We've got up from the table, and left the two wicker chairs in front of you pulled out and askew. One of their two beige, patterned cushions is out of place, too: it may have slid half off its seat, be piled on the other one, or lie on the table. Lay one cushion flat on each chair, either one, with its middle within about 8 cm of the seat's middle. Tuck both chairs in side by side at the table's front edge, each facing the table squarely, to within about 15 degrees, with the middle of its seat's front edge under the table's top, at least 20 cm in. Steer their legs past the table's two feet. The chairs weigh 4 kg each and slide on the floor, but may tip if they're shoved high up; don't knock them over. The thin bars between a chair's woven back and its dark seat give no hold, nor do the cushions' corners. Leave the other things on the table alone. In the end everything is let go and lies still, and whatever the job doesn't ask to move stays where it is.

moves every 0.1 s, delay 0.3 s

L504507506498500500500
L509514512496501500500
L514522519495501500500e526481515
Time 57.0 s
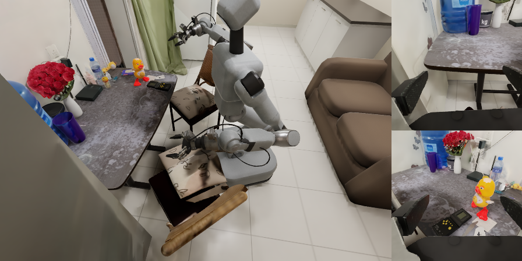C549 R458631569420527447445500583101e598652589 L467672374405530507508501600100e623680396

L516526522495501500500e528478519
L514524520497501498500
L514522518496500498494
L515523520494501500494
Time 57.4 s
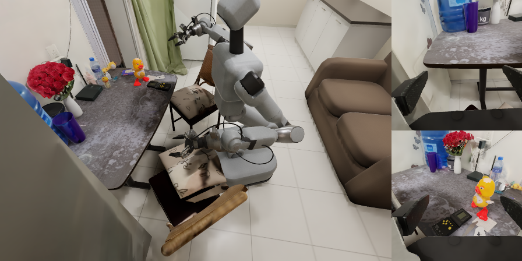C549 R458631569420527447445500583101e598652589 L471677378404529506508509599100e629676400

L517527524495501499500
L511519515
L511517516498501499484
L515520518495501500484
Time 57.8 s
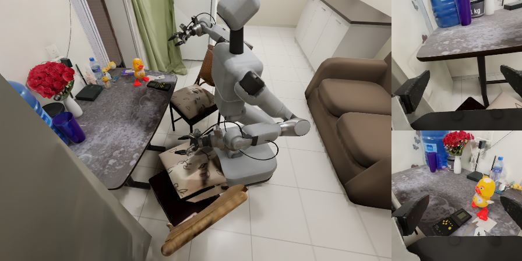C549 R458631569420527447445500583101e598652589 L477686385405530504509517598095e636669408

L519527522496501499489e517474508
L513520515e512479496
L513521517497501498484
L516522519495502499484
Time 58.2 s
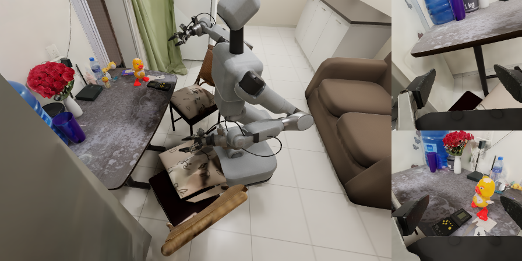C549 R458631569420527447445500583101e598652589 L482693392405530503510524597081e641664414

L520527522496502499488e510479503
L514519513e507483493
L515520516498502498483
L517521519496503499484
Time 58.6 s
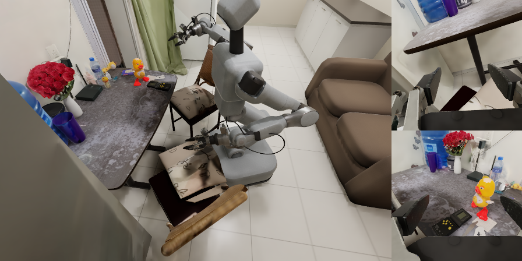C549 R458631569420527447445500583101e598652589 L487701399405531502512530595066e645656416

L521526521496503499489
L514518513e503489492
L515518513498502499484e503489487
L519521520496504500484
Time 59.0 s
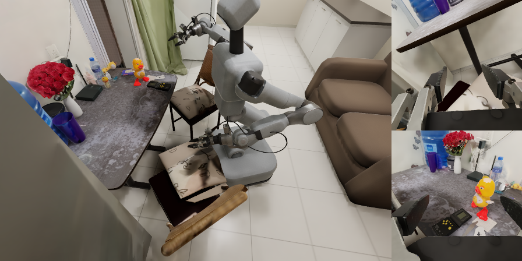C549 R458631569420527447445500583101e598652589 L494709406405532504516536592050e648650416

L523527522497504500489
L515518513e501494495
L516518513498503499483e501494491
L519520519496505500483
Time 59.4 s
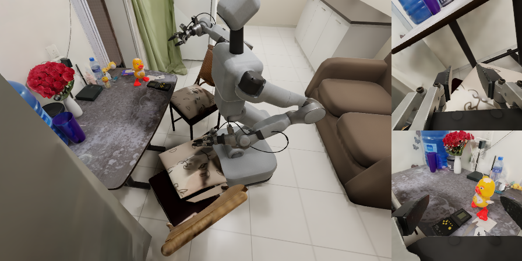C549 R458631569420527447445500583101e598652589 L500716413405531506519541589034e649647415

L524526521497505500489
L516518513499503500500e499498492
L516518512498503500488e498499487
L519520519497506501488
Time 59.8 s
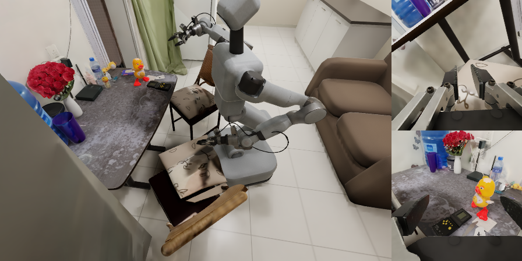C549 R458631569420527447445500583101e598652589 L507723419405530510524545586018e650645414

L523526522497507500493
L514517512498504500500
L513516512499503501496e496504486
L516519517498505502500e495507482
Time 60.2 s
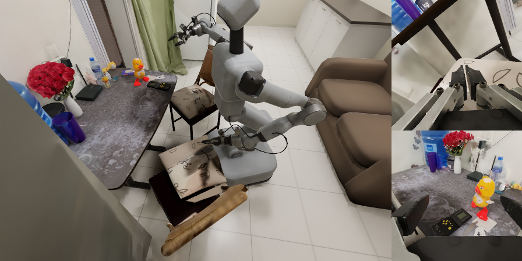C549 R458631569420527447445500583101e598652589 L514730426406530516529549582002e649645411

L521525522498507500500
L520525521498506500500
L519525520498505501500e493512488
L514520515498503501500e491511480
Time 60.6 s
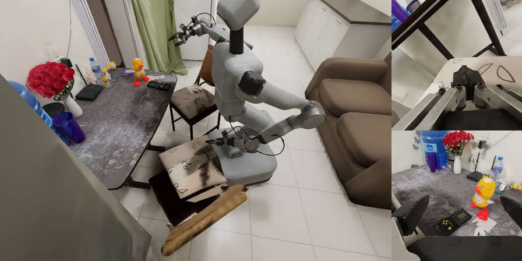C549 R458631569420527447445500583101e598652589 L520737432407529521534552578000e648647408

L513521517498505500500
L514522520498505500500
L514523518498503500500
L512522516499503500500e489515488
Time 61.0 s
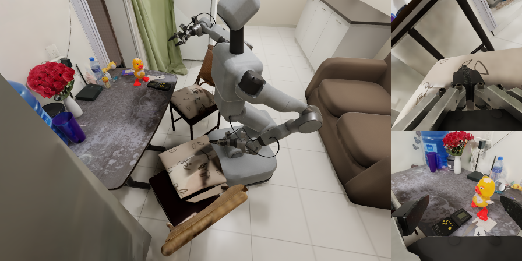C549 R458631569420527447445500583101e598652589 L527746439408528526538556574000e645651404

L510521515e487516482
L509521516498503500500
L509520517498502500500
L507519513498501499500
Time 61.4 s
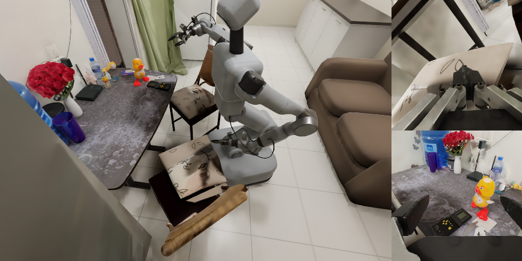C549 R458631569420527447445500583101e598652589 L532754446409528530541558571000e643657404

L506518512e491513495
L504515510499500500500e490513491
L504513511499501500500
L503508507
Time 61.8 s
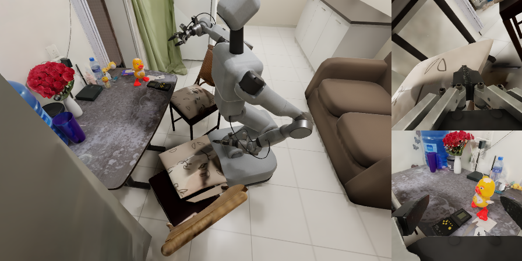C549 R458631569420527447445500583101e598652589 L535762452410529531543559568000e640662404

L502506504
L501507504499500500500e495505495
L501507505e494506494
L502506505499501499500
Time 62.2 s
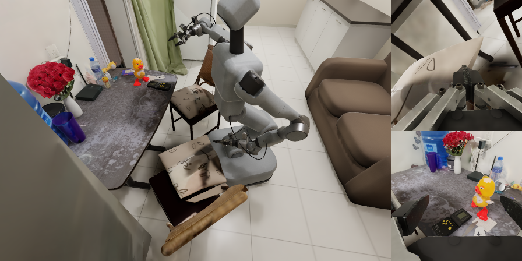C549 R458631569420527447445500583101e598652589 L537766455410530531543560567000e638665403

L502507504
L501506504
L500504503
L500502501
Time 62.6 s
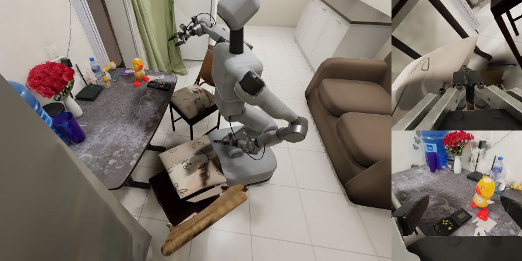C549 R458631569420527447445500583101e598652589 L537768457410531531544560566000e636667402

hold
hold
hold
hold
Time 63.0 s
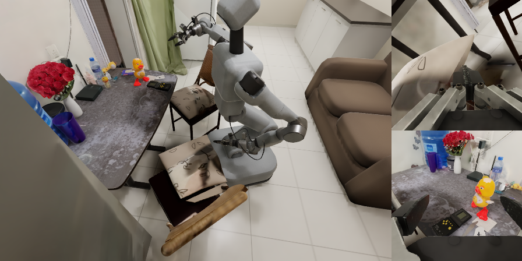C549 R458631569420527447445500583101e598652589 L538770458410531531544560566000e636668403

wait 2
L494501496499500501500
L488501492
L483501488498499502500
L482501486498499502500
L483502486498499502500
L485501486e492506489
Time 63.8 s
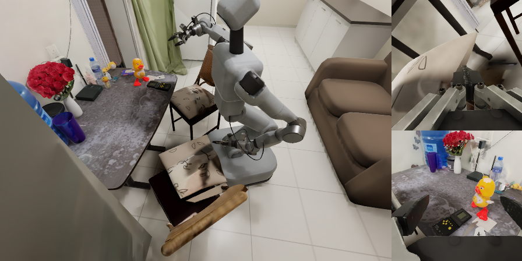C549 R458631569420527447445500583101e598652589 L535770456410531531544561566000e635669402

L487501486e492504487
L489500489499500501500
L490500490
L490500489
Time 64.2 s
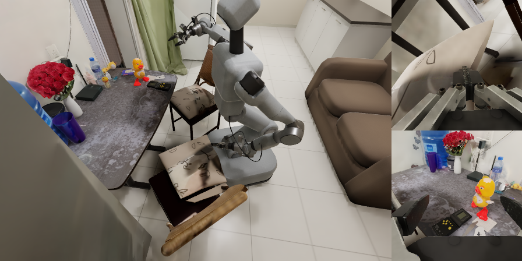C549 R458631569420527447445500583101e598652589 L529771451409529529541564565000e632671400

L489500486499500501500
L489499486
L490500486498500502500e492503487
L492500486497500502500e491503486
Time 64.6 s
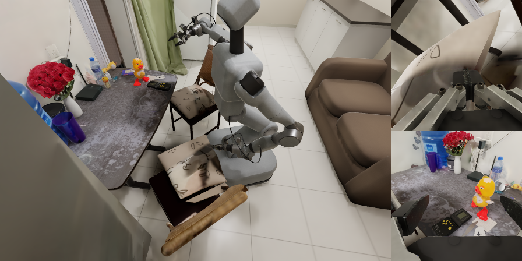C549 R458631569420527447445500583101e598652589 L525771447409529529541564565000e631672397

L492500487497501502500
L492500486497501503500
L490500484497501504500
L490500482496501503500
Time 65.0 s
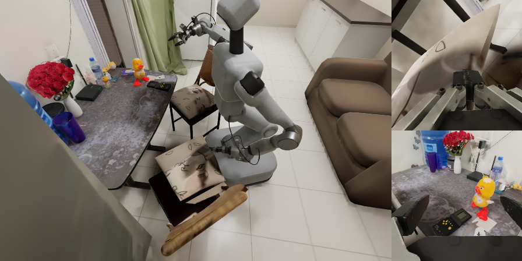C549 R458631569420527447445500583101e598652589 L522771442408528529540567563000e628673393

L489500480495500503500
L489500480496500504500
L488500480496501504500e488504488
L488501479495501504500e488503486
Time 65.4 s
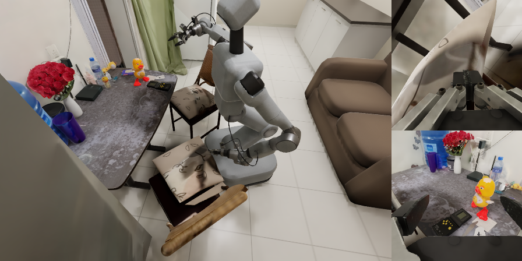C549 R458631569420527447445500583101e598652589 L518771436408525529538572559000e625674391

L489501480495501504500
L490501482496501503500
L489500481496501503500
L488499480495500504500
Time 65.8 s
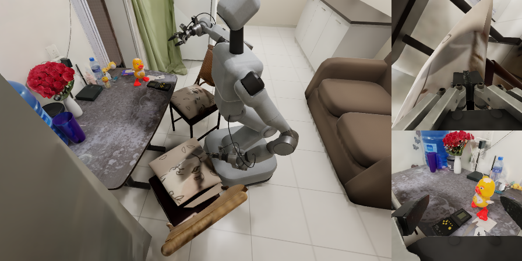C549 R458631569420527447445500583101e598652589 L514771429406521529534577554000e622676387

L492500487497500503500
L494501488498500502500e492501492
L494500488497500502500e491501490
L493500488497500502500
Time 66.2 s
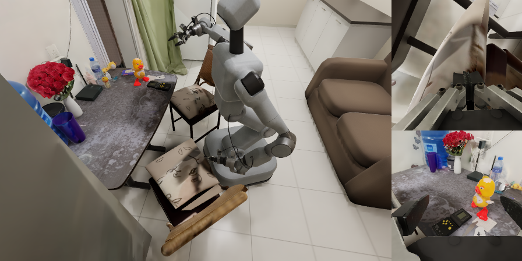C549 R458631569420527447445500583101e598652589 L510771423406518529531581549000e619677385

L495500493
L497500493499500501500
L497500492498500501500
L496500491
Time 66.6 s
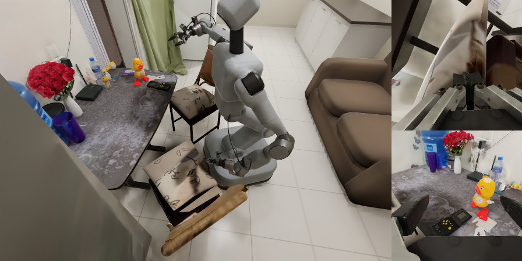C549 R458631569420527447445500583101e598652589 L508771419405517528529584547000e616678383

L495500491498500502500
L494500491e492501493
L496500493e493500493
L498500497
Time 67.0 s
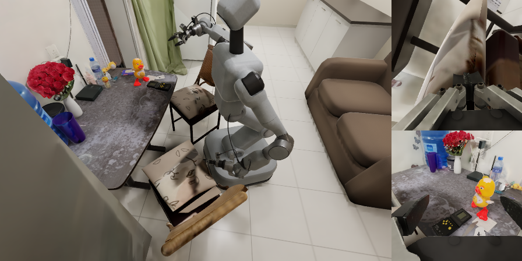C549 R458631569420527447445500583101e598652589 L507771417405516528528585545000e615678382

hold
hold
hold
hold
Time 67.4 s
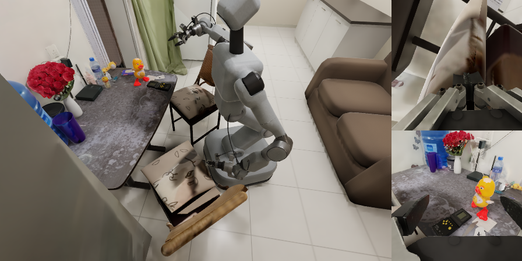C549 R458631569420527447445500583101e598652589 L506771415405515528527585545000e614678380

L506493503498500498500
L512486508497499496500
L518477516497500495500
L519474521497501494500
L512468527496502493500
L505464534495503493500
L491466534496504493500
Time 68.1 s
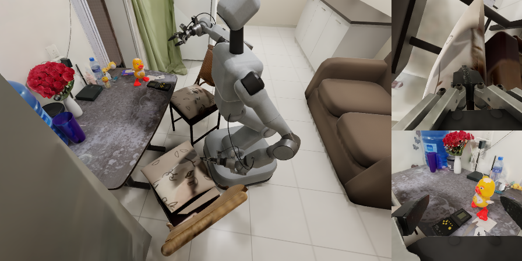C549 R458631569420527447445500583101e598652589 L510766418406523526532586540000e619670377

L482474530496503493500
L478477525495502494500
L475482523496502494500
L470486520496501493500
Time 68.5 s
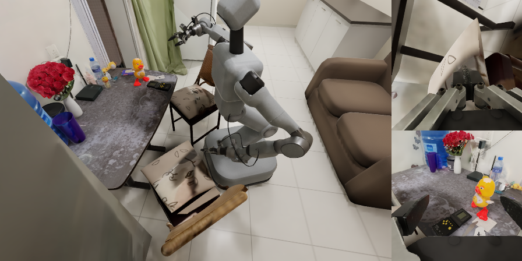C549 R458631569420527447445500583101e598652589 L510756429411536527544584530000e623659371

L467487518496500494500
L465489517497500494500
L464494515496500493500
L462493512496500494500
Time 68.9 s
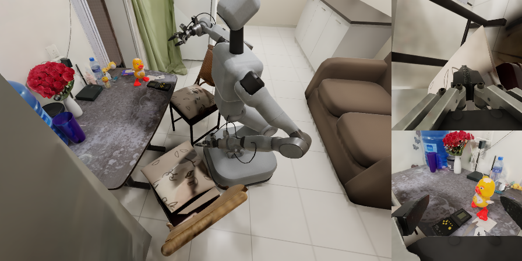C549 R458631569420527447445500583101e598652589 L500752437417549525554581523000e621661370

L462495511497499494500
L461499508496498493500
L462501508497498493500
L462503505497498492500e469537524
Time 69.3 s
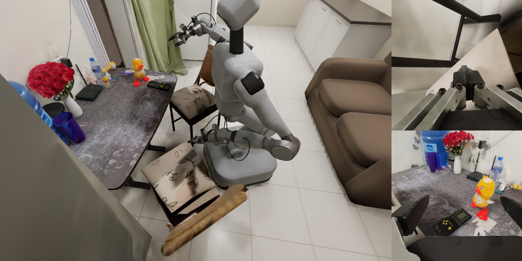C549 R458631569420527447445500583101e598652589 L487751441423560521564575518000e614672374

L463507501496497491500e466537528
L463507499497496492500
L464510497497496491500
L465514496496496489500e455527528
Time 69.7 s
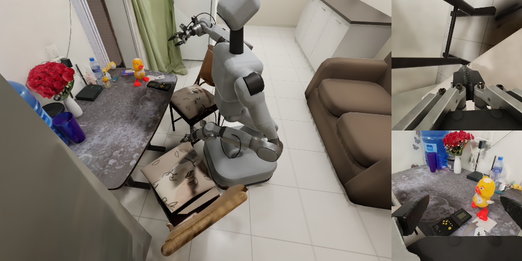C549 R458631569420527447445500583101e598652589 L474754443432572515573566516000e601686381

L471510497497497492500e468522531
L474511495498496492500
L475517491497495489500
L474515491497496490500e461512524
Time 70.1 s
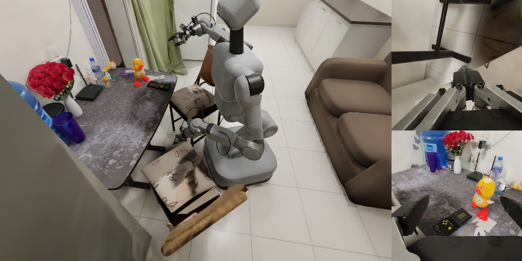C549 R458631569420527447445500583101e598652589 L461759442443582508581556517000e585698391

L478515493498497491500e468509525
L488513491499497493500
L494509486499498496500
L503506486
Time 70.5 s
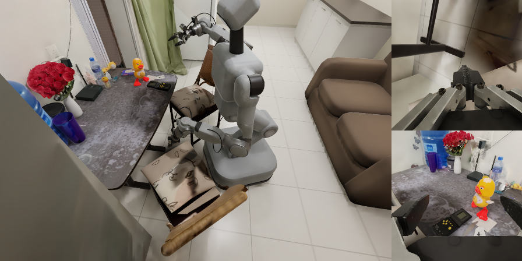C549 R458631569420527447445500583101e598652589 L452765439455589502588544520000e571703399

L508504485e511500501
L511503485e515500502
L513503487
L513502486
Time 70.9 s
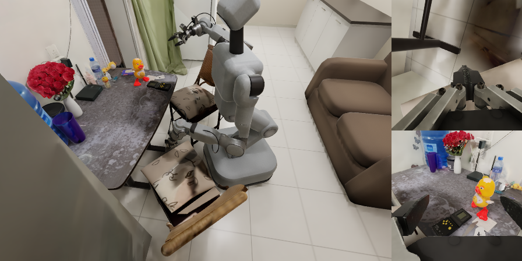C549 R458631569420527447445500583101e598652589 L450768434459591500589540522000e567703401

L512501486
L511501486
L512502485e514499500
L513503485e515499501
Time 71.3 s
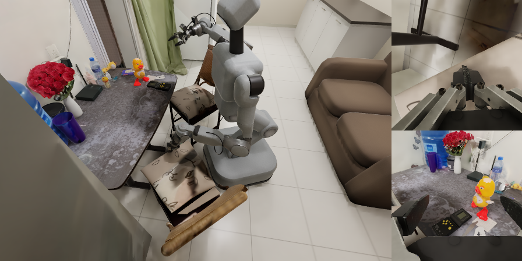C549 R458631569420527447445500583101e598652589 L454769429460591500589539522000e572703400

L514503485
L510503490
L509503491
L509503491
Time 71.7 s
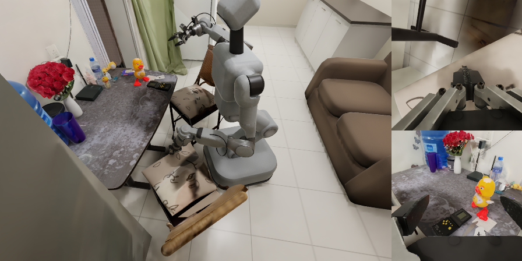C549 R458631569420527447445500583101e598652589 L458769423459591501589540522000e577702398

L510503490
L508503493e506500504
L507503495e506501505
L507503494
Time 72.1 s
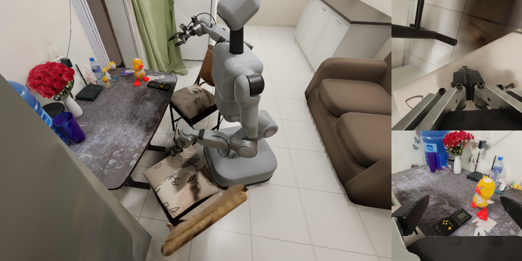C549 R458631569420527447445500583101e598652589 L460769420459591501589540522000e580701397

L508503493
L509503492
L508503493
L506503496
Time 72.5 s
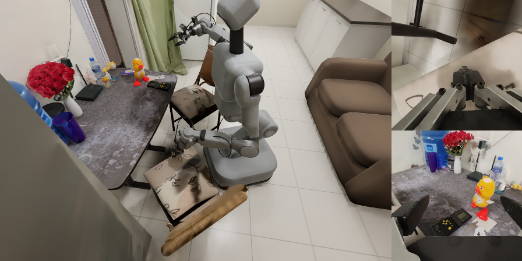C549 R458631569420527447445500583101e598652589 L462769418459591501589540522000e582701397

L504503498
L504503499
L504503499
L504503499
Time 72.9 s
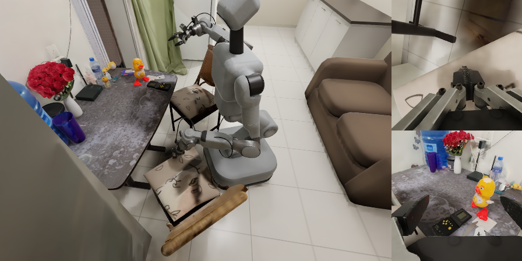C549 R458631569420527447445500583101e598652589 L463769416459591501589540522000e584700396

L503502499
L502502499
hold
hold
hold
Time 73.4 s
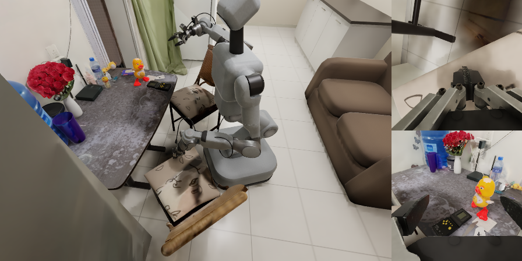C549 R458631569420527447445500583101e598652589 L464769416459591500589540522000e584700397

R506509499498500498500 L497495506
R512517498495499497500 L493489511
R518525496493499495500e526481485 L488484516
R520528496492500494500e531474483 L484480517
R517527497494501494500 L486481514501501503500
R518525494494500495500 L489484511501501506500
R521526491494500495500e521483482 L492486509501501508500
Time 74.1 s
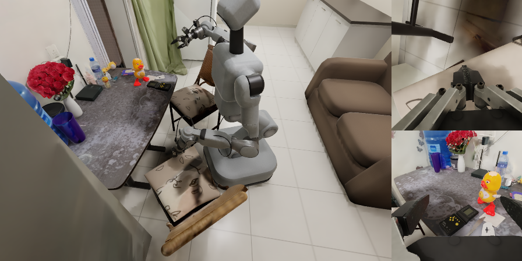C549 R464638568421526444444508583101e604649585 L463767419462592500590537522000e582701397

R522529492494500495500e522478481 L495487510501502509500
R515520494496500496500 L496490507501501506500
R515519494495501496500 L500489506502501507500
R519524492494501495500 L501485507502502511500
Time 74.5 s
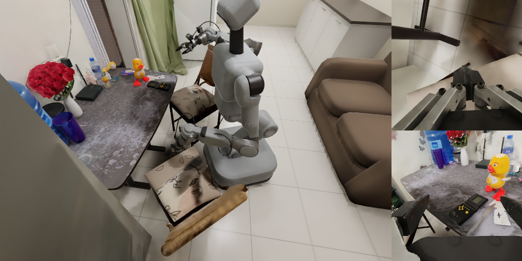C549 R472648566423526443446519582101e613644577 L460763422455589501587544521000e583701398

R523529492493501494500e515486482 L505485507501502511500
R515519494495501496500e510485490 L503489506501501507500
R515520495495501495500 L508487505501502508500
R519524493494502494500 L513484503501502511500
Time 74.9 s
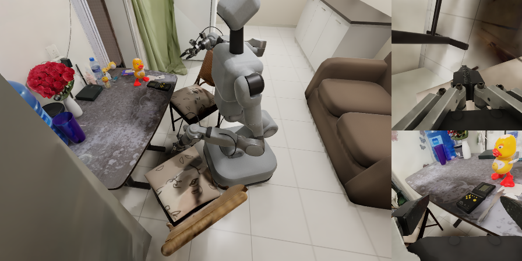C549 R479657563423527442448528581101e618640571 L461760424445584503582553520000e591699399

R523529493493503493500 L520485504501502511500
R516519495495502495500 L513488504501502508500
R515519496495502495500e506484494 L517490501501502507500
R519525495493503494500e506480493 L522487498500501509500
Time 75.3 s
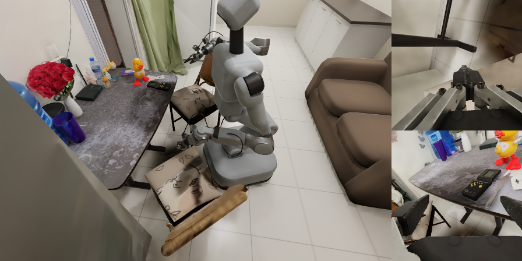C549 R486666561424528441453539579101e623636565 L466756425435576505575563518000e603694398

R523531496492504492500 L531490497500501508500
R516520498495502495500 L520492500501501505500
R516520498495502495500 L520494497500501504500
R519525497493504493500e502478499 L523490494500501506500
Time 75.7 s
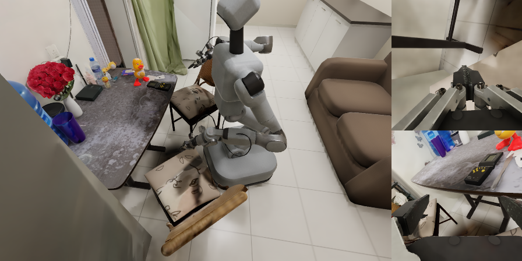C549 R493675559424529442459549577101e626630561 L475753425427568506568571516000e616685397

R523530497492505491500e502473501 L531494493500501505500
R517522498495503493500 L520495495500501504500
R516520499494504495500 L520497494500501503500
R520525498493505494500e500485502 L523495491500500504500
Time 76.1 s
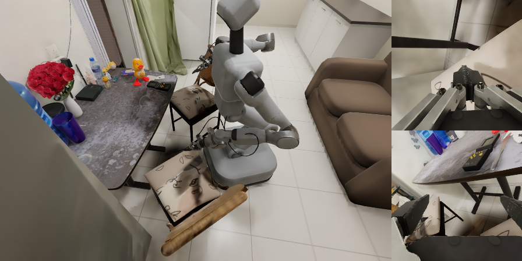C549 R500684558424530442467558574101e627626559 L485752423423564507564576515000e627675395

R523530498492506492500e498482505 L530499489500500503500
R516521499494504493500 L519499494
R516520499494504495500 L519500492500500502500
R521524498493505494500 L522497489500501504500
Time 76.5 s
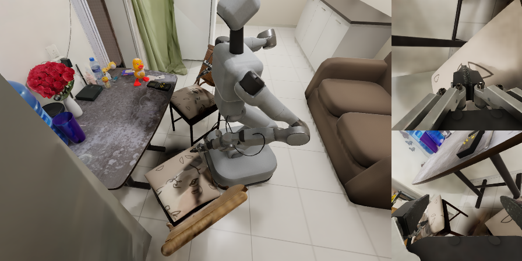C549 R507694557423532444477567570101e627620559 L495751420420560508560579513000e634665393

R525529498492507493500e498490504 L530502486e510473491
R516519498495505495500e495487511 L518500491500500501500
R518521497495504495500 L517500491500500502500
R522524497494505495500 L521499488500500503500
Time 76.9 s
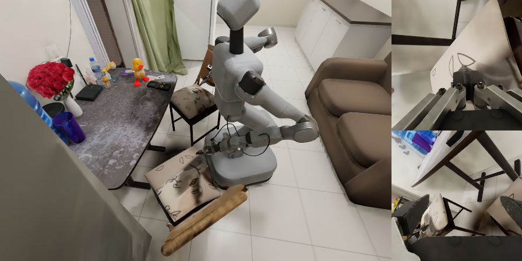C549 R514703557422533447487575565101e627618558 L506752416419558508558580512000e639656392

R525528497493507494500e499500503 L528504484499500502500
R517519497495505496500e496495510 L517501490
R519520496495504496500 L517502489
R523524496494506496500 L520500486500501502500
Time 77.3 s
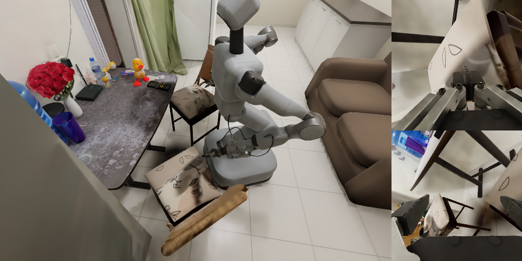C549 R522711556421534450498581559101e627616560 L515753411417556508557582512000e642648390

R526527496494507496500 L526505482
R517518498496505497500e495500511 L516503487
R517518498496505498500e494500515 L515503487499500501500
R524524494495505497500 L518502484
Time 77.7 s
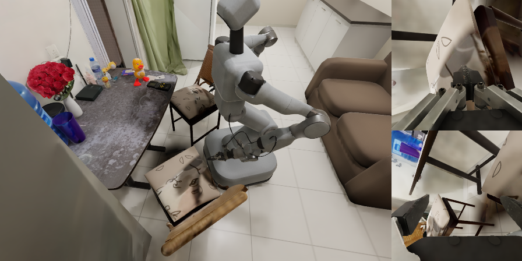C549 R530720554419535453506585552101e626617561 L525755406417555509556582511000e643642388

R528528494494506496500 L525506480
R517518497497505498500e497507507 L515503487
R517518499497505499500e495508510 L514503486499500502500
R524524496496505498500 L516503482
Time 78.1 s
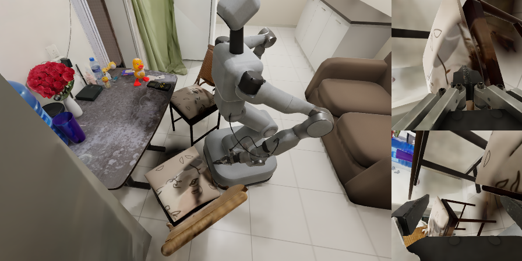C549 R539728553417535457513588546101e625620563 L534757400417555509555583509000e643639387

R528529496495506497500 L522508477e496497491
R518519498497505498500e497512505 L513504485e497498493
R516519501498505498500e495513508 L512505486499501500500
R521524501496505498500 L514505481
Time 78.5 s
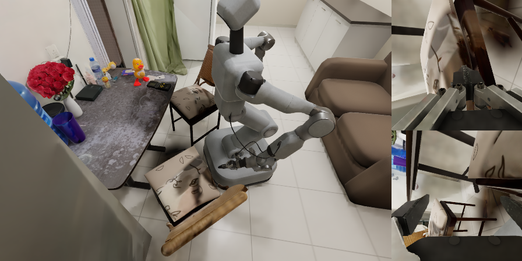C549 R547737552414534462518590540101e625625564 L542760393416554509554583508000e643637386

R526530501496507498500 L518508475
R517521502498505499500 L510505483
R515521506497504498500e493518506 L507505483499500502500
R516525512496506498500e491524508 L507506478
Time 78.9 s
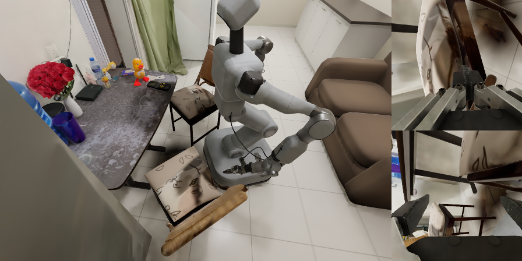C549 R554745553412535467523591534101e624632564 L550763386417555509555583507000e642636383

R520531511496506497500 L512510473499500501500
R514521506498504498500 L506506483
R509520512498504498500 L503506484499500501500
R509523520497505497500 L503507480
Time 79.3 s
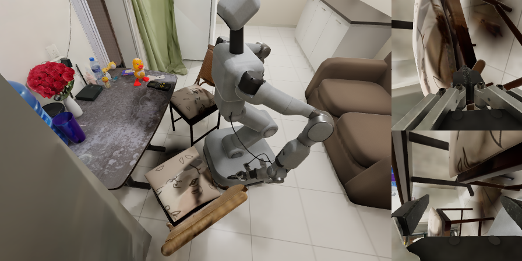C549 R561754556410535473527592528101e622641563 L556766377416554509555583506000e640638381

R510527523497505496500e487525505 L504509474499500501500
R507526526496505496500e486524507 L502510474499501500500
R504525527496504496500 L499510475
R502519523497504497500 L497507479
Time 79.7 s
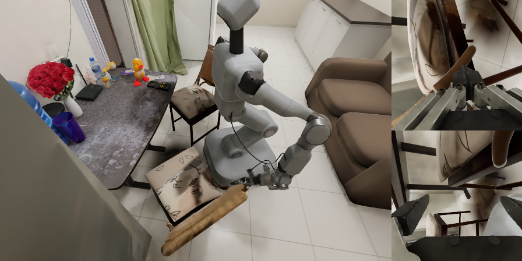C549 R565763562410537477532592522101e620650562 L560770369417555509555583505000e638642379

R500517525497504496500 L496508480499500501500
R498518529497504496500 L494510477
R496517530497503496500 L490510476499500501500
R496515528497503497500 L489510478
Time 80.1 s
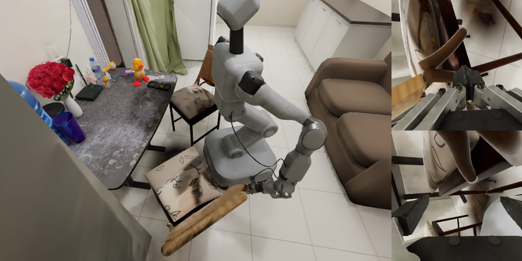C549 R566772573411541481538591514101e614658565 L562774359417556509556583503000e635646377

R496513526497503497500 L488509481
R495512523498503497500 L487508481499500501500e484512488
R495510522498502497500 L485508482499500500500e483510487
R495510522497502497500 L485509484
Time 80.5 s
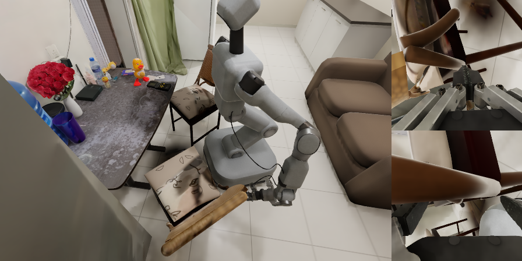C549 R565778584412544483544590508101e609664568 L561779350418556509557582502000e630652374

R495509522498502497500 L485508487
R496507518499502498500 L485506488500500501500
R497506514499501498500 L486505491
R498504507 L489502496
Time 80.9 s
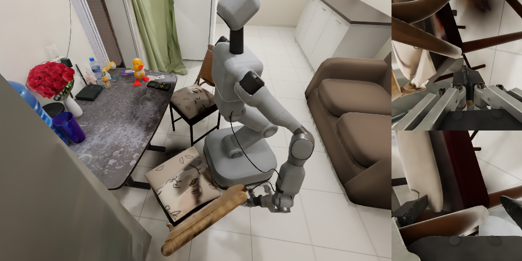C549 R563783593413547484548588503101e604668570 L558783342419558508558581501000e624657371

R498503506499501499500 L490501497501500501500e491501492
R498503506 L490501498e490501491
R497503508 L489502498
R498502507499500499500 L490502499
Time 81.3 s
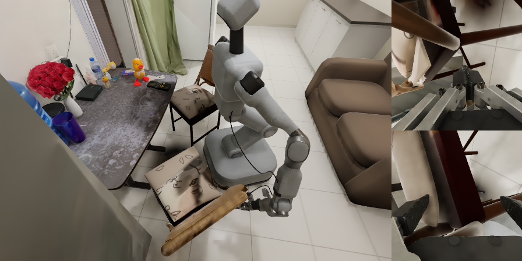C549 R561785598414549485550587501101e601671571 L556785338419558508559581501000e621660370

R499502505 L490501499500500501500
R499502504 L491500499
R499503504499500499500 L490500499
R498502504 L490500499e492501494
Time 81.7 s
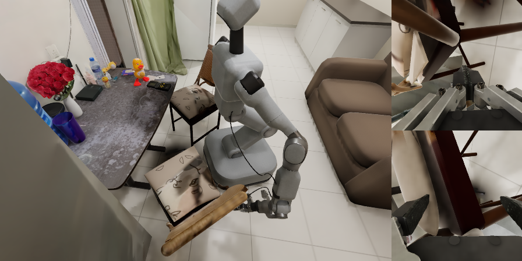C549 R561785601415550485550586499101e598673572 L555786337420559508559581501000e618661367

R499501502 L491499501e493500494
L493499503
L493498502
L493498502
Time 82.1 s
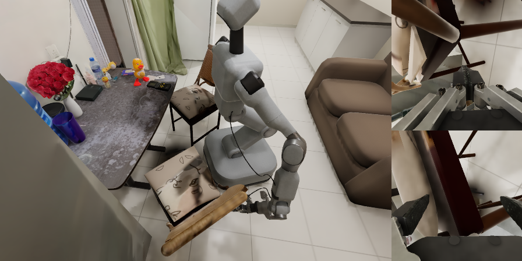C549 R560786602415550485551586498101e597674572 L553787335420559508559580501000e617661366

L493498502
L494498502
L497499501
hold
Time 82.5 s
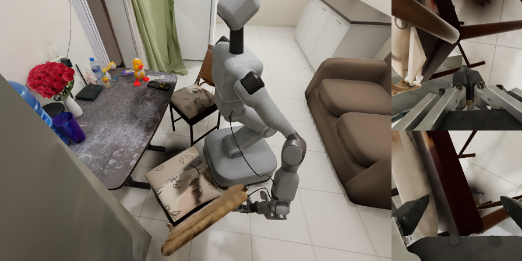C549 R560786602415551485551586498101e597674573 L553787336420559508559581501000e616661366

hold
hold
hold
R491500499499501501500 L490501503501503499500
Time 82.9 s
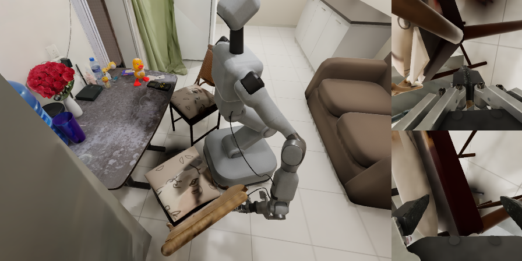C549 R560786602415550484551586498101e597674572 L552786336419558508558581501000e616661366

R483500498499502503500 L479501506502505499500
R479498499499502504500 L471499506502506501500
R481499499498502503500 L472500507502506501500
R482499499498502503500 L480501504501504500500
R483499500499502503500 L486500501501503499500e488498490
R485499500499501502470 L490500503501503499500e489497490
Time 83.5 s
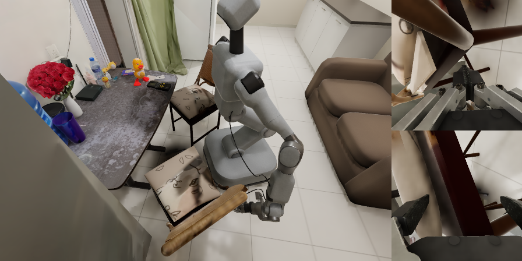C549 R554786601413548485549587495101e597674572 L544787339420558516559581499000e612662364

R487499499499501502470 L491501505501503500500
R492499501500501501460 L493501508501502501500
R496498502500501501460 L496500509501502500500
R493495501500501503460 L497500510501503500500e496496495
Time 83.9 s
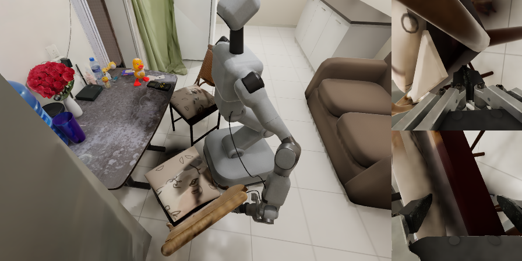C549 R549786600412545485546588493086e597674572 L538787340421559520559580498000e608662361

R492494502500501503460 L496499514501503501500
R492494502500500503460 L495499518502503501500
R492494503500500503460 L494499521503503501500
R491494500500502504490 L493499523504503502500
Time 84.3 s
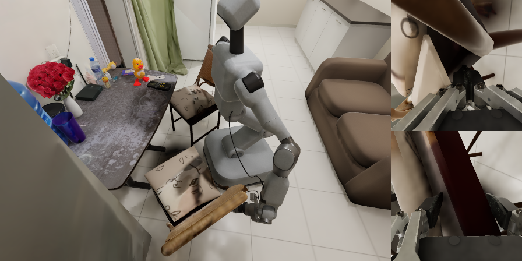C549 R550788600413547486548587493066e597674572 L537788341422559521559580496000e607662360

R490494496499503504490 L493499521503503502500
R489495493499503504490 L492499520503503502500e494499496
R491497492499503504460 L491498521503503502500e494498495
R492497493499503504460 L491498522503503501500
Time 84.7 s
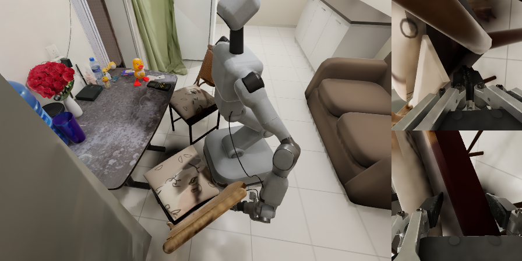C549 R548787599412545486546588492064e597674572 L537788345422558524559581495000e607662359

R492497493498503504460 L491498521503502502500
R490496493498503504490 L491497521503502502500
R488495493499503504490 L491498520503503502500
R488495493499503504490 L491497521503503502500
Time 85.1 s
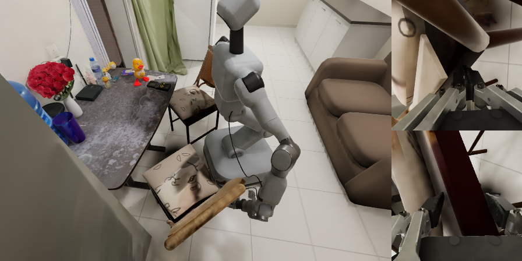C549 R546787595410541488543590489062e599675569 L536788349423558527558581494000e605661358

R490496494499503504490 L491497520503502502500
R490496494499502503490 L491497520503502502500
R489496493499502503490 L491497520503502502500e494500497
R489496493499503504490 L491498520503502502500e493500496
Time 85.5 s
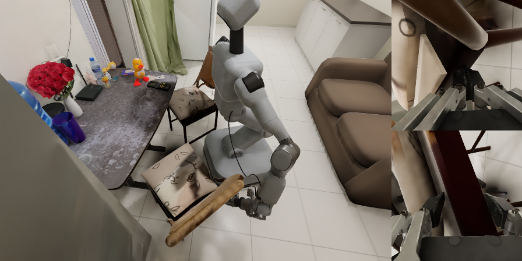C549 R543787591408538490539591485060e600675567 L534788353423557530557582493000e605661358

R489496493499503504490 L491498522503503502500
R489496493499502503490e499501500 L490497521504502502500
R488496493499502503490e499500501 L489496520503502502500
R488496492498502503490 L489496519503502502500
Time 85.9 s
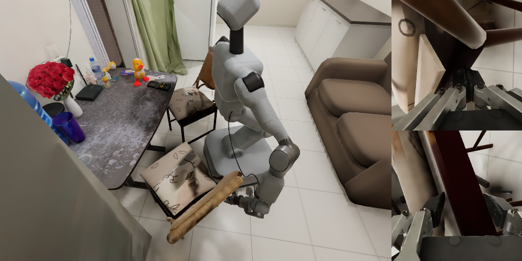C549 R540787587407535492536592483059e601676565 L533788357424556532557582493000e604661357

R489497491498502503490 L489496520503502502500
R489497490499502503490 L489496519503501502500
R489497491499502503490 L488496519503501503500
R488497492499502503490 L488496520503501503500
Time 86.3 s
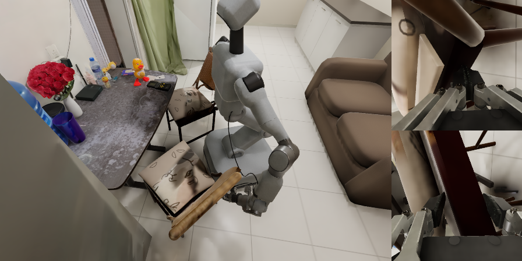C549 R537787584406533494533592480058e601676564 L532788362424555535556582493000e603661357

R487497493499502503490 L489496519503502502500
R486496493499502504490 L488496518503502502500e495501498
R486496493499502504490 L488496518503501502500
R486496492499502503490 L488495519503501503500
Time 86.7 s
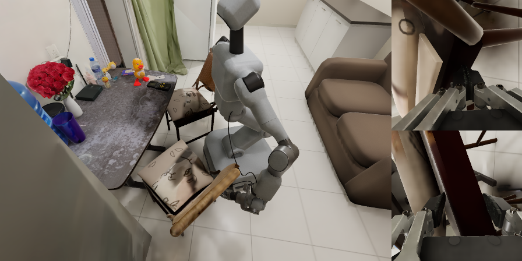C549 R534787580405531495531592478057e602677562 L530788366424554537556583493000e603662358

R486496492499501503490e498501501 L488495518502501503500
R487496491499501503490e498501502 L487495518502501503500
R487496491499501503490 L487495519503501502500
R486496489499501503490 L487495519503501502500
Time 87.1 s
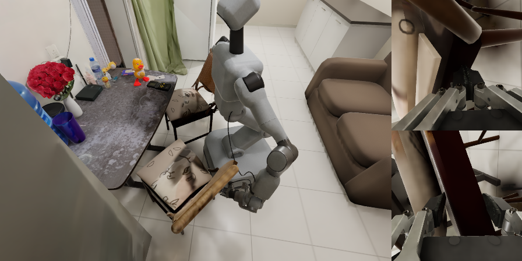C549 R531787576404529497529593477057e602678560 L528789370425553539555583493000e602662357

R486496489499501503490 L487495518503501503500
R486496489499501503490 L486495517503501503500
R486496490499501503490 L486495518503501503500
R486496490499501503490 L487494517503501503500
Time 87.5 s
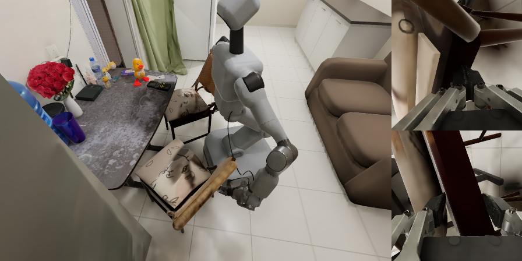C549 R528787573404527498527593475056e602678560 L527789374425552540555583493000e602663358

R486496489 L486494518503501503500e495502499
R486496489499501502490 L486495517502500502500e495502499
R486496489 L486494518502501502500
R487496489499501503490e497502502 L487494517503501503500
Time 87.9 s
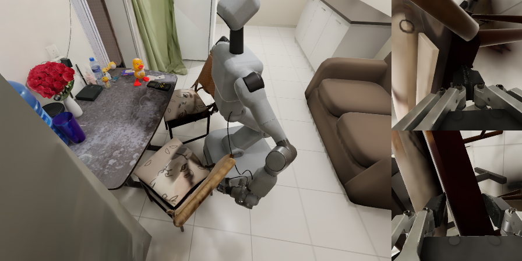C549 R525787570403526499525593475056e602679558 L525789378425551542553584494000e602664358

R488496490e496502503 L487494516503500503500
R487496488 L486495516503500503500
R486496487 L486494517502500503500
R485496487499500502490 L485494517502500502500
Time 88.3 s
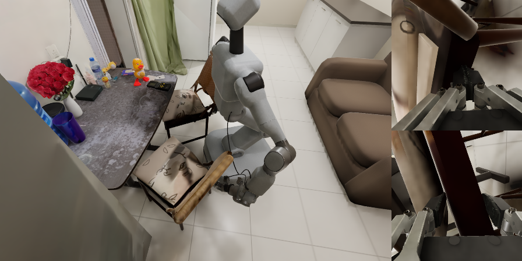C549 R521787566403525501524593474055e602679557 L522789382425550543553585494000e601664358

R486496488 L486494516503500502500
R489496490 L488494512502500503500
R490496492499500502490 L489494510502500503500
R491496492e495502505 L489494510502500502500
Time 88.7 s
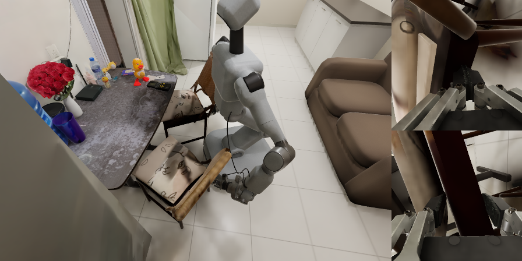C549 R518787563403525501523593473055e602679557 L520789386425549544552585495000e601665359

R490496492e495502506 L489494511
R490496491 L489494511502500502500
R492496493 L490494509502500503500
R495496496 L492495505
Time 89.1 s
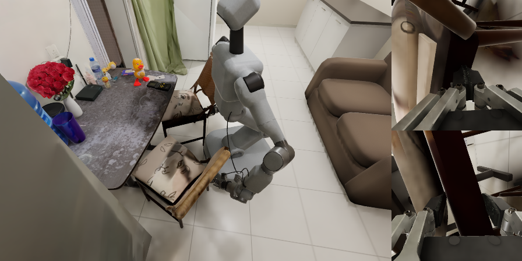C549 R517787561403524502523593473055e601680557 L519789388425548544552585495000e601666359

R497496499 L494495502
R497496500 L495495501
R497496499e495501506 L495495501
R497497499e496501506 L495496501
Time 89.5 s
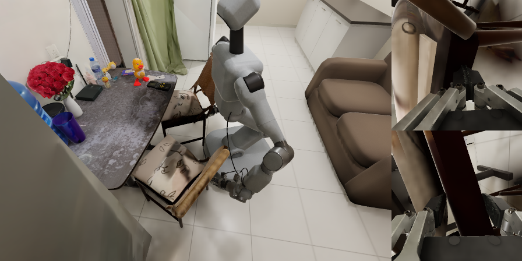C549 R516787560403524502523593473055e601680558 L518788389424547545551586496000e600667359

R497497498 L495496501
R497496499 L495496501
R497496499 L495497501
R497497499 L495497501
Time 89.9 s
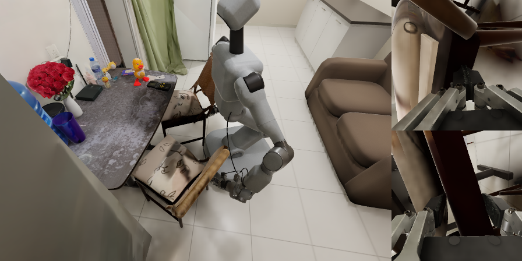C549 R516787560403524501523593472055e600680559 L518788389424547545551586496000e600667359

R497497499 L495497501
R497497499 L495497501
R497497499 L495497501
R498498499 L495497501
R498498499 L495497501
L495497501
L495497501
L495497501
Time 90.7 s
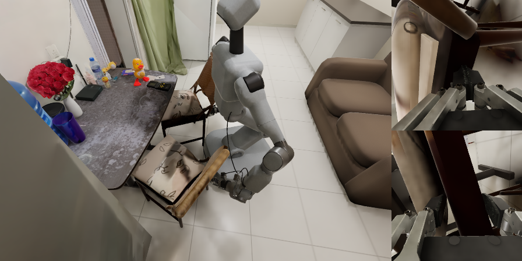C549 R515786560403523501522594472055e600680559 L518788389424547545551586496000e600667359

L495497501
R498500496 L493497505
R497500492 L490497510
R496500489500499500490 L488496513501499502500
R496501487500498500490 L487495515502499503500
R497503487 L487496515502499503500
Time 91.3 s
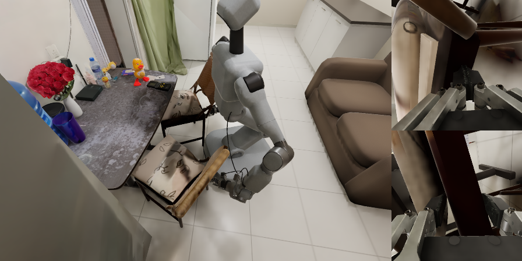C549 R515786560403523501522594473054e600680559 L518788389424547545551586496000e600667360

R497503487500498499490 L488497514502499503500
R497503487e498500504 L487497515502499502500
R496502487500498499490 L487496514501499502500
R496502488 L487496514501499503500
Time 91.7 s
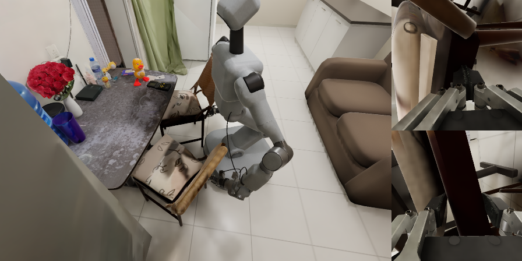C549 R513785556402522500521594474053e599681559 L515788393423545545549587497000e600668361

R496502488501499499490 L487496514502498503500
R496502488 L487496514502498502500
R496502487 L488497513
R496502487500498499490 L488496514501499503500
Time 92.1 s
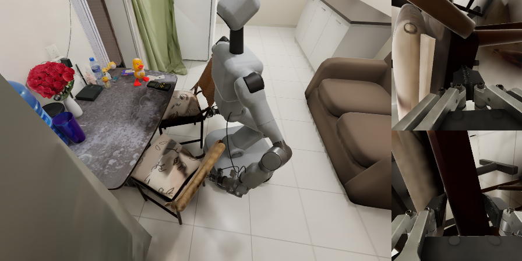C549 R511785553403522499522594475053e599681559 L512788397421543544548588499000e601670362

R495502487e496502504 L487496514501499503500
R495502487e495502504 L487496514502499503500
R495502487 L487496513
R494502487 L487497512501499502500
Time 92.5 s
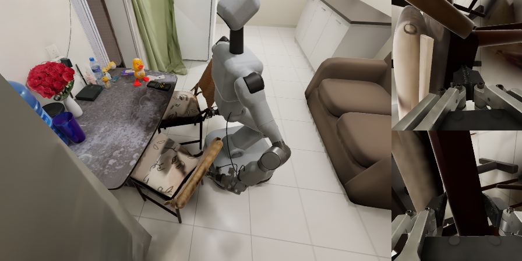C549 R509785549403523498523595476053e599681559 L509788401420542543546589500000e601672364

R494502488500499499490 L487497512
R494502488 L486496513501498502500
R494502488 L486495513501498503500
R493502488e494503503 L486496513502498503500
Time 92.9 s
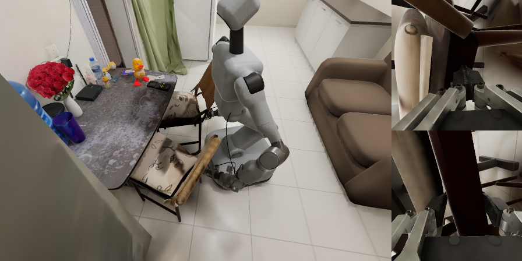C549 R507785545403523497523595477053e598682560 L506788405419540542545589501000e600674366

R492502487e493504504 L486496512
R492501488500498500490 L486496511
R492501490 L487497510500498502500
R492501490 L486496511501498502500
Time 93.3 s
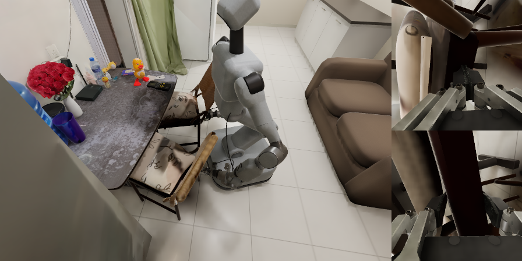C549 R505786542403523497523594477053e597683560 L503788409417538541543590503000e600677368

R492501489 L486496512501498502500
R491501488 L486496510501498502500
R491501488 L485496510501498502500
R491501489e493504503 L485496510
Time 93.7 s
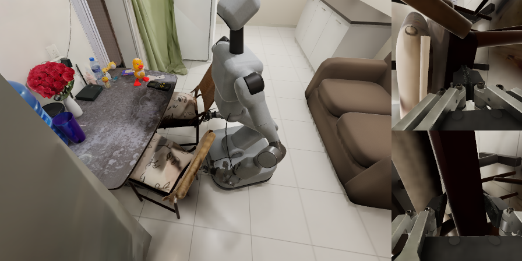C549 R502786539403523496523595478053e595684560 L500788413416538540542590504000e600679370

R492501489e492504504 L485496510501498503500
R492501489 L485496510501498503500
R491501489 L485496510
R491501489500500499490 L485497508500499502500
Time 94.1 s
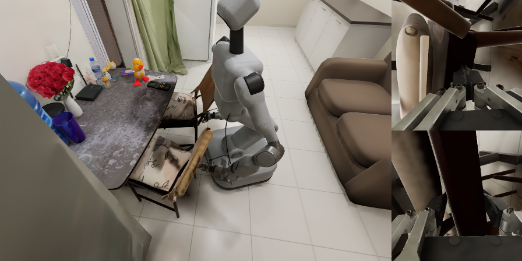C549 R499786536403523496524595478053e594685560 L496788416415536538541591505000e599681372

R490501489 L485496509500498502500
R491501489 L485496509501498502500
R491501489500501500490e492505501 L486496509501498502500
R491501489e491506501 L485497508
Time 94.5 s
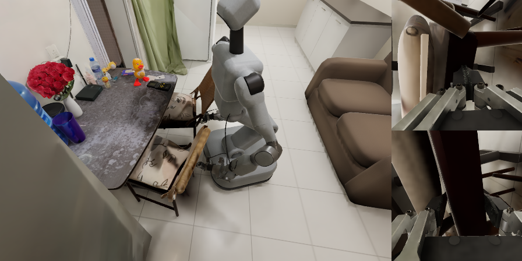C549 R496786533403524496524595478053e592686560 L492788420414535537540592506000e599683375

R490500488 L485497507500498501500
R491500489 L485497507500497501500
R490500489499500500490 L485496508501497502500
R490500489 L484495508501498502500
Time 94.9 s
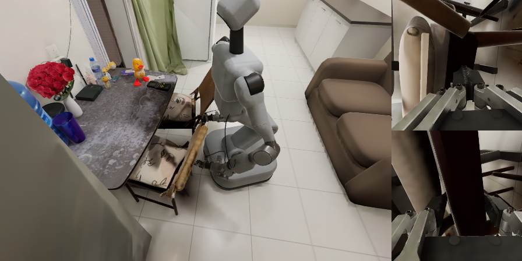C549 R493786530403524498524595478053e590687560 L489788423413534535539592507000e598686377

R490500489499501499490 L484496507
R491501489 L485497507500498502500
R490501488e490506500 L485496507500497502500
R491501488499501500490e489506500 L485497507
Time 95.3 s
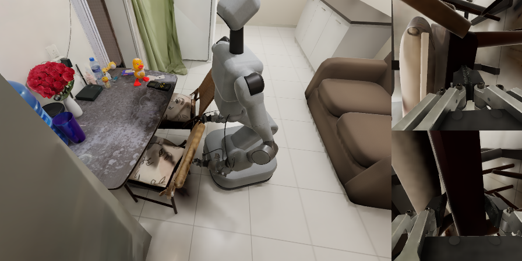C549 R490786528403524498523595478053e589689559 L485788426412533533538592509000e597688380

R491500489 L486497506500498501500
R494500492 L488496504
R495500492 L490496503
R495501492 L490497503500499502500
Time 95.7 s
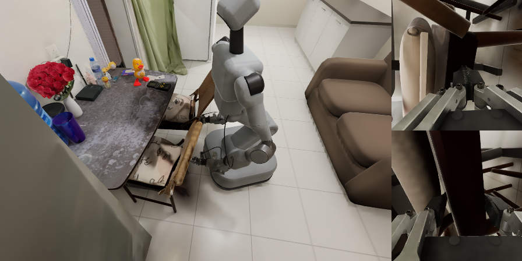C549 R487786525403524500523594476053e587690558 L481788429410532531537593510000e596690382

R495501491500500500490 L489497503
R495501492 L490497503500498501500
R497501493e491503503 L493497501
R499501496e491502507 L496497499
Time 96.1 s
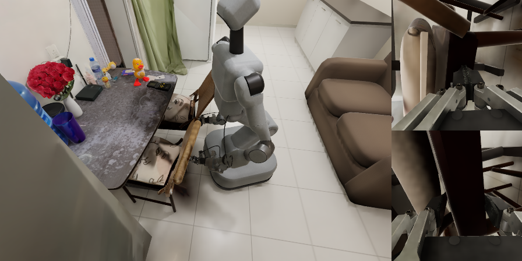C549 R486786524403524501523594476053e585691558 L479788431410531530536593510000e595691384

R501500498 L499497497
R502500498 L500497497
R501500498 L499498497
R501500497 L499499498
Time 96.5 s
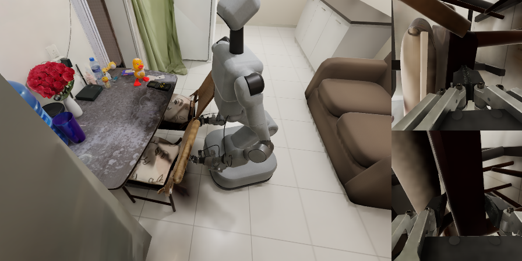C549 R485786523403524501523594476053e583692559 L478788431409531529535593510000e595692385

R501500497 L499499498
R501500497 L499499498
R501500497 L499499498
R501500497 L500499498
R501500497
R501500497
R501500498
R501500498
R501500497
R501500497
R501500498
R501500498500500500540 L503499498
R501500497500500500540 L507498497
R505501498500499499540 L512498497
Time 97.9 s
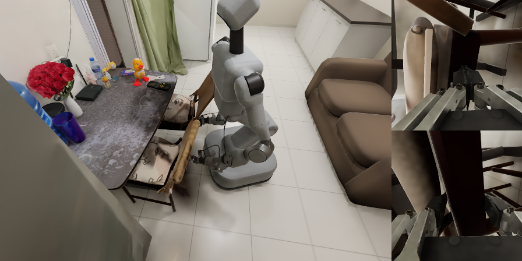C549 R485786523403524501523594476053e583691559 L477787431409531529535593511000e595691384

R511508500500499497522 L518501498
R525511505500500496509 L523500496500501499540
R535511507501500496500 L526498494500501499540
R537513507501500495500 L526499494500501498540
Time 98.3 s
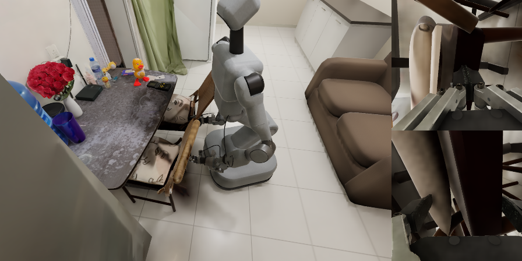C549 R484782522402520500519595476095e584691559 L479785429409529528533594511000e597690383

R532513506501500495500 L523499497500501498540
R527512505501500495500 L519499498500501499540
R520512503501499495500 L512501499500501499540
R518512503501499496500 L511503499500501499533
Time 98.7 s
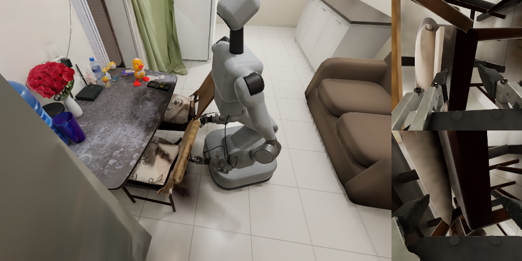C549 R493781524402520501519595475100e587689560 L487783426409529529534593511045e601686380

R517511504501500496500 L511502499500500499520
R518512504501500495500 L513503500500501498509
R517512503501500496500 L511502500
R515511503501500496500 L510502500
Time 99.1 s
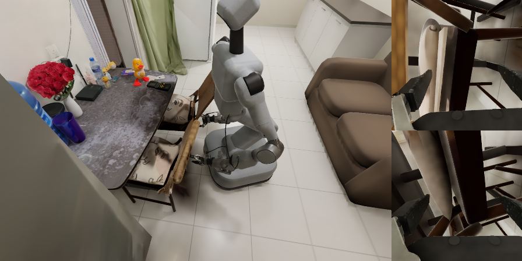C549 R497781525402520500519595475100e589688560 L490781425409529529533594511094e603684378

R515513503501500496500 L510503501
R515512503501500496500 L509503501
R515512502501500495500 L509503500
R514512502501499495500 L508503500
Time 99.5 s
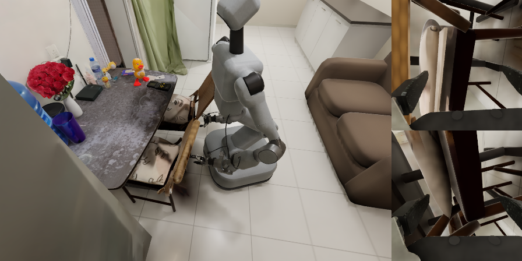C549 R500781525402520501519595475100e590687560 L493781424409529529534593511100e604682377

R511512502501499496500 L507503501
R509512503501500496500 L506503502
R509512502501500496500 L505504502
R509512502501500496500 L505504501
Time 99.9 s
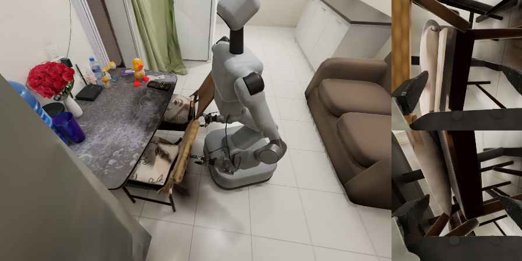C549 R502781525402520500519595475100e591686560 L494780424409529529534593511100e605682377

R508512502501500496500 L505504501
R506509502500500497500 L505504501
R504505501 L503503502
R503503501 L502502501
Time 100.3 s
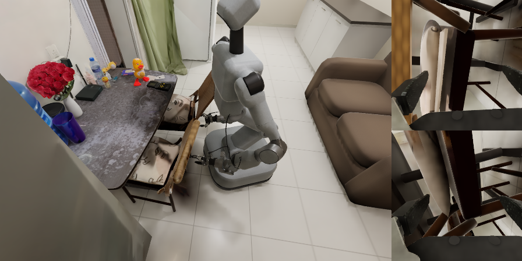C549 R503782526402521500520595476100e591686560 L494780424409530529534593511100e605682377

R502502500
hold
hold
hold
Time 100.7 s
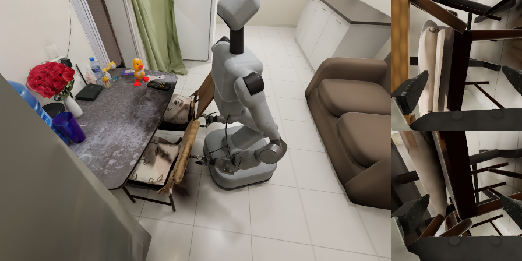C549 R504783526403523500522594476100e591686560 L495781424409530529535593511100e605682377

hold
hold
hold
hold
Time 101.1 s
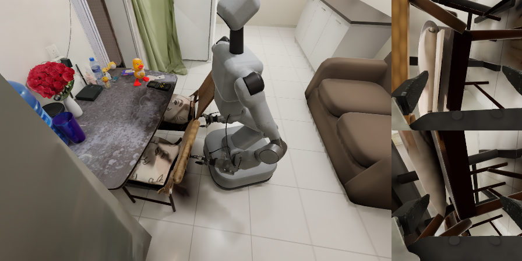C549 R504783526403523500522594476100e591686560 L495781424409530530535593511100e605682377

hold
hold
hold
hold
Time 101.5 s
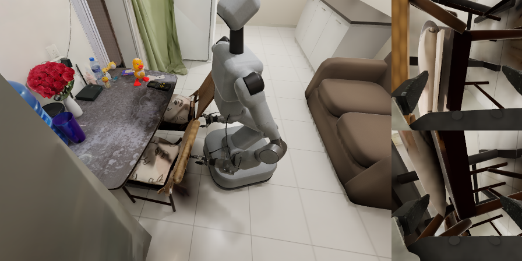C549 R504783526403523500522594476100e591686560 L495781424409530530535593511100e605682377

hold
hold
hold
hold
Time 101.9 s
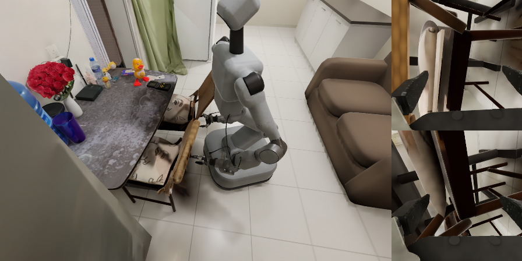C549 R504783526403523500522594476100e591686560 L495781424409530530535593511100e605682377

done
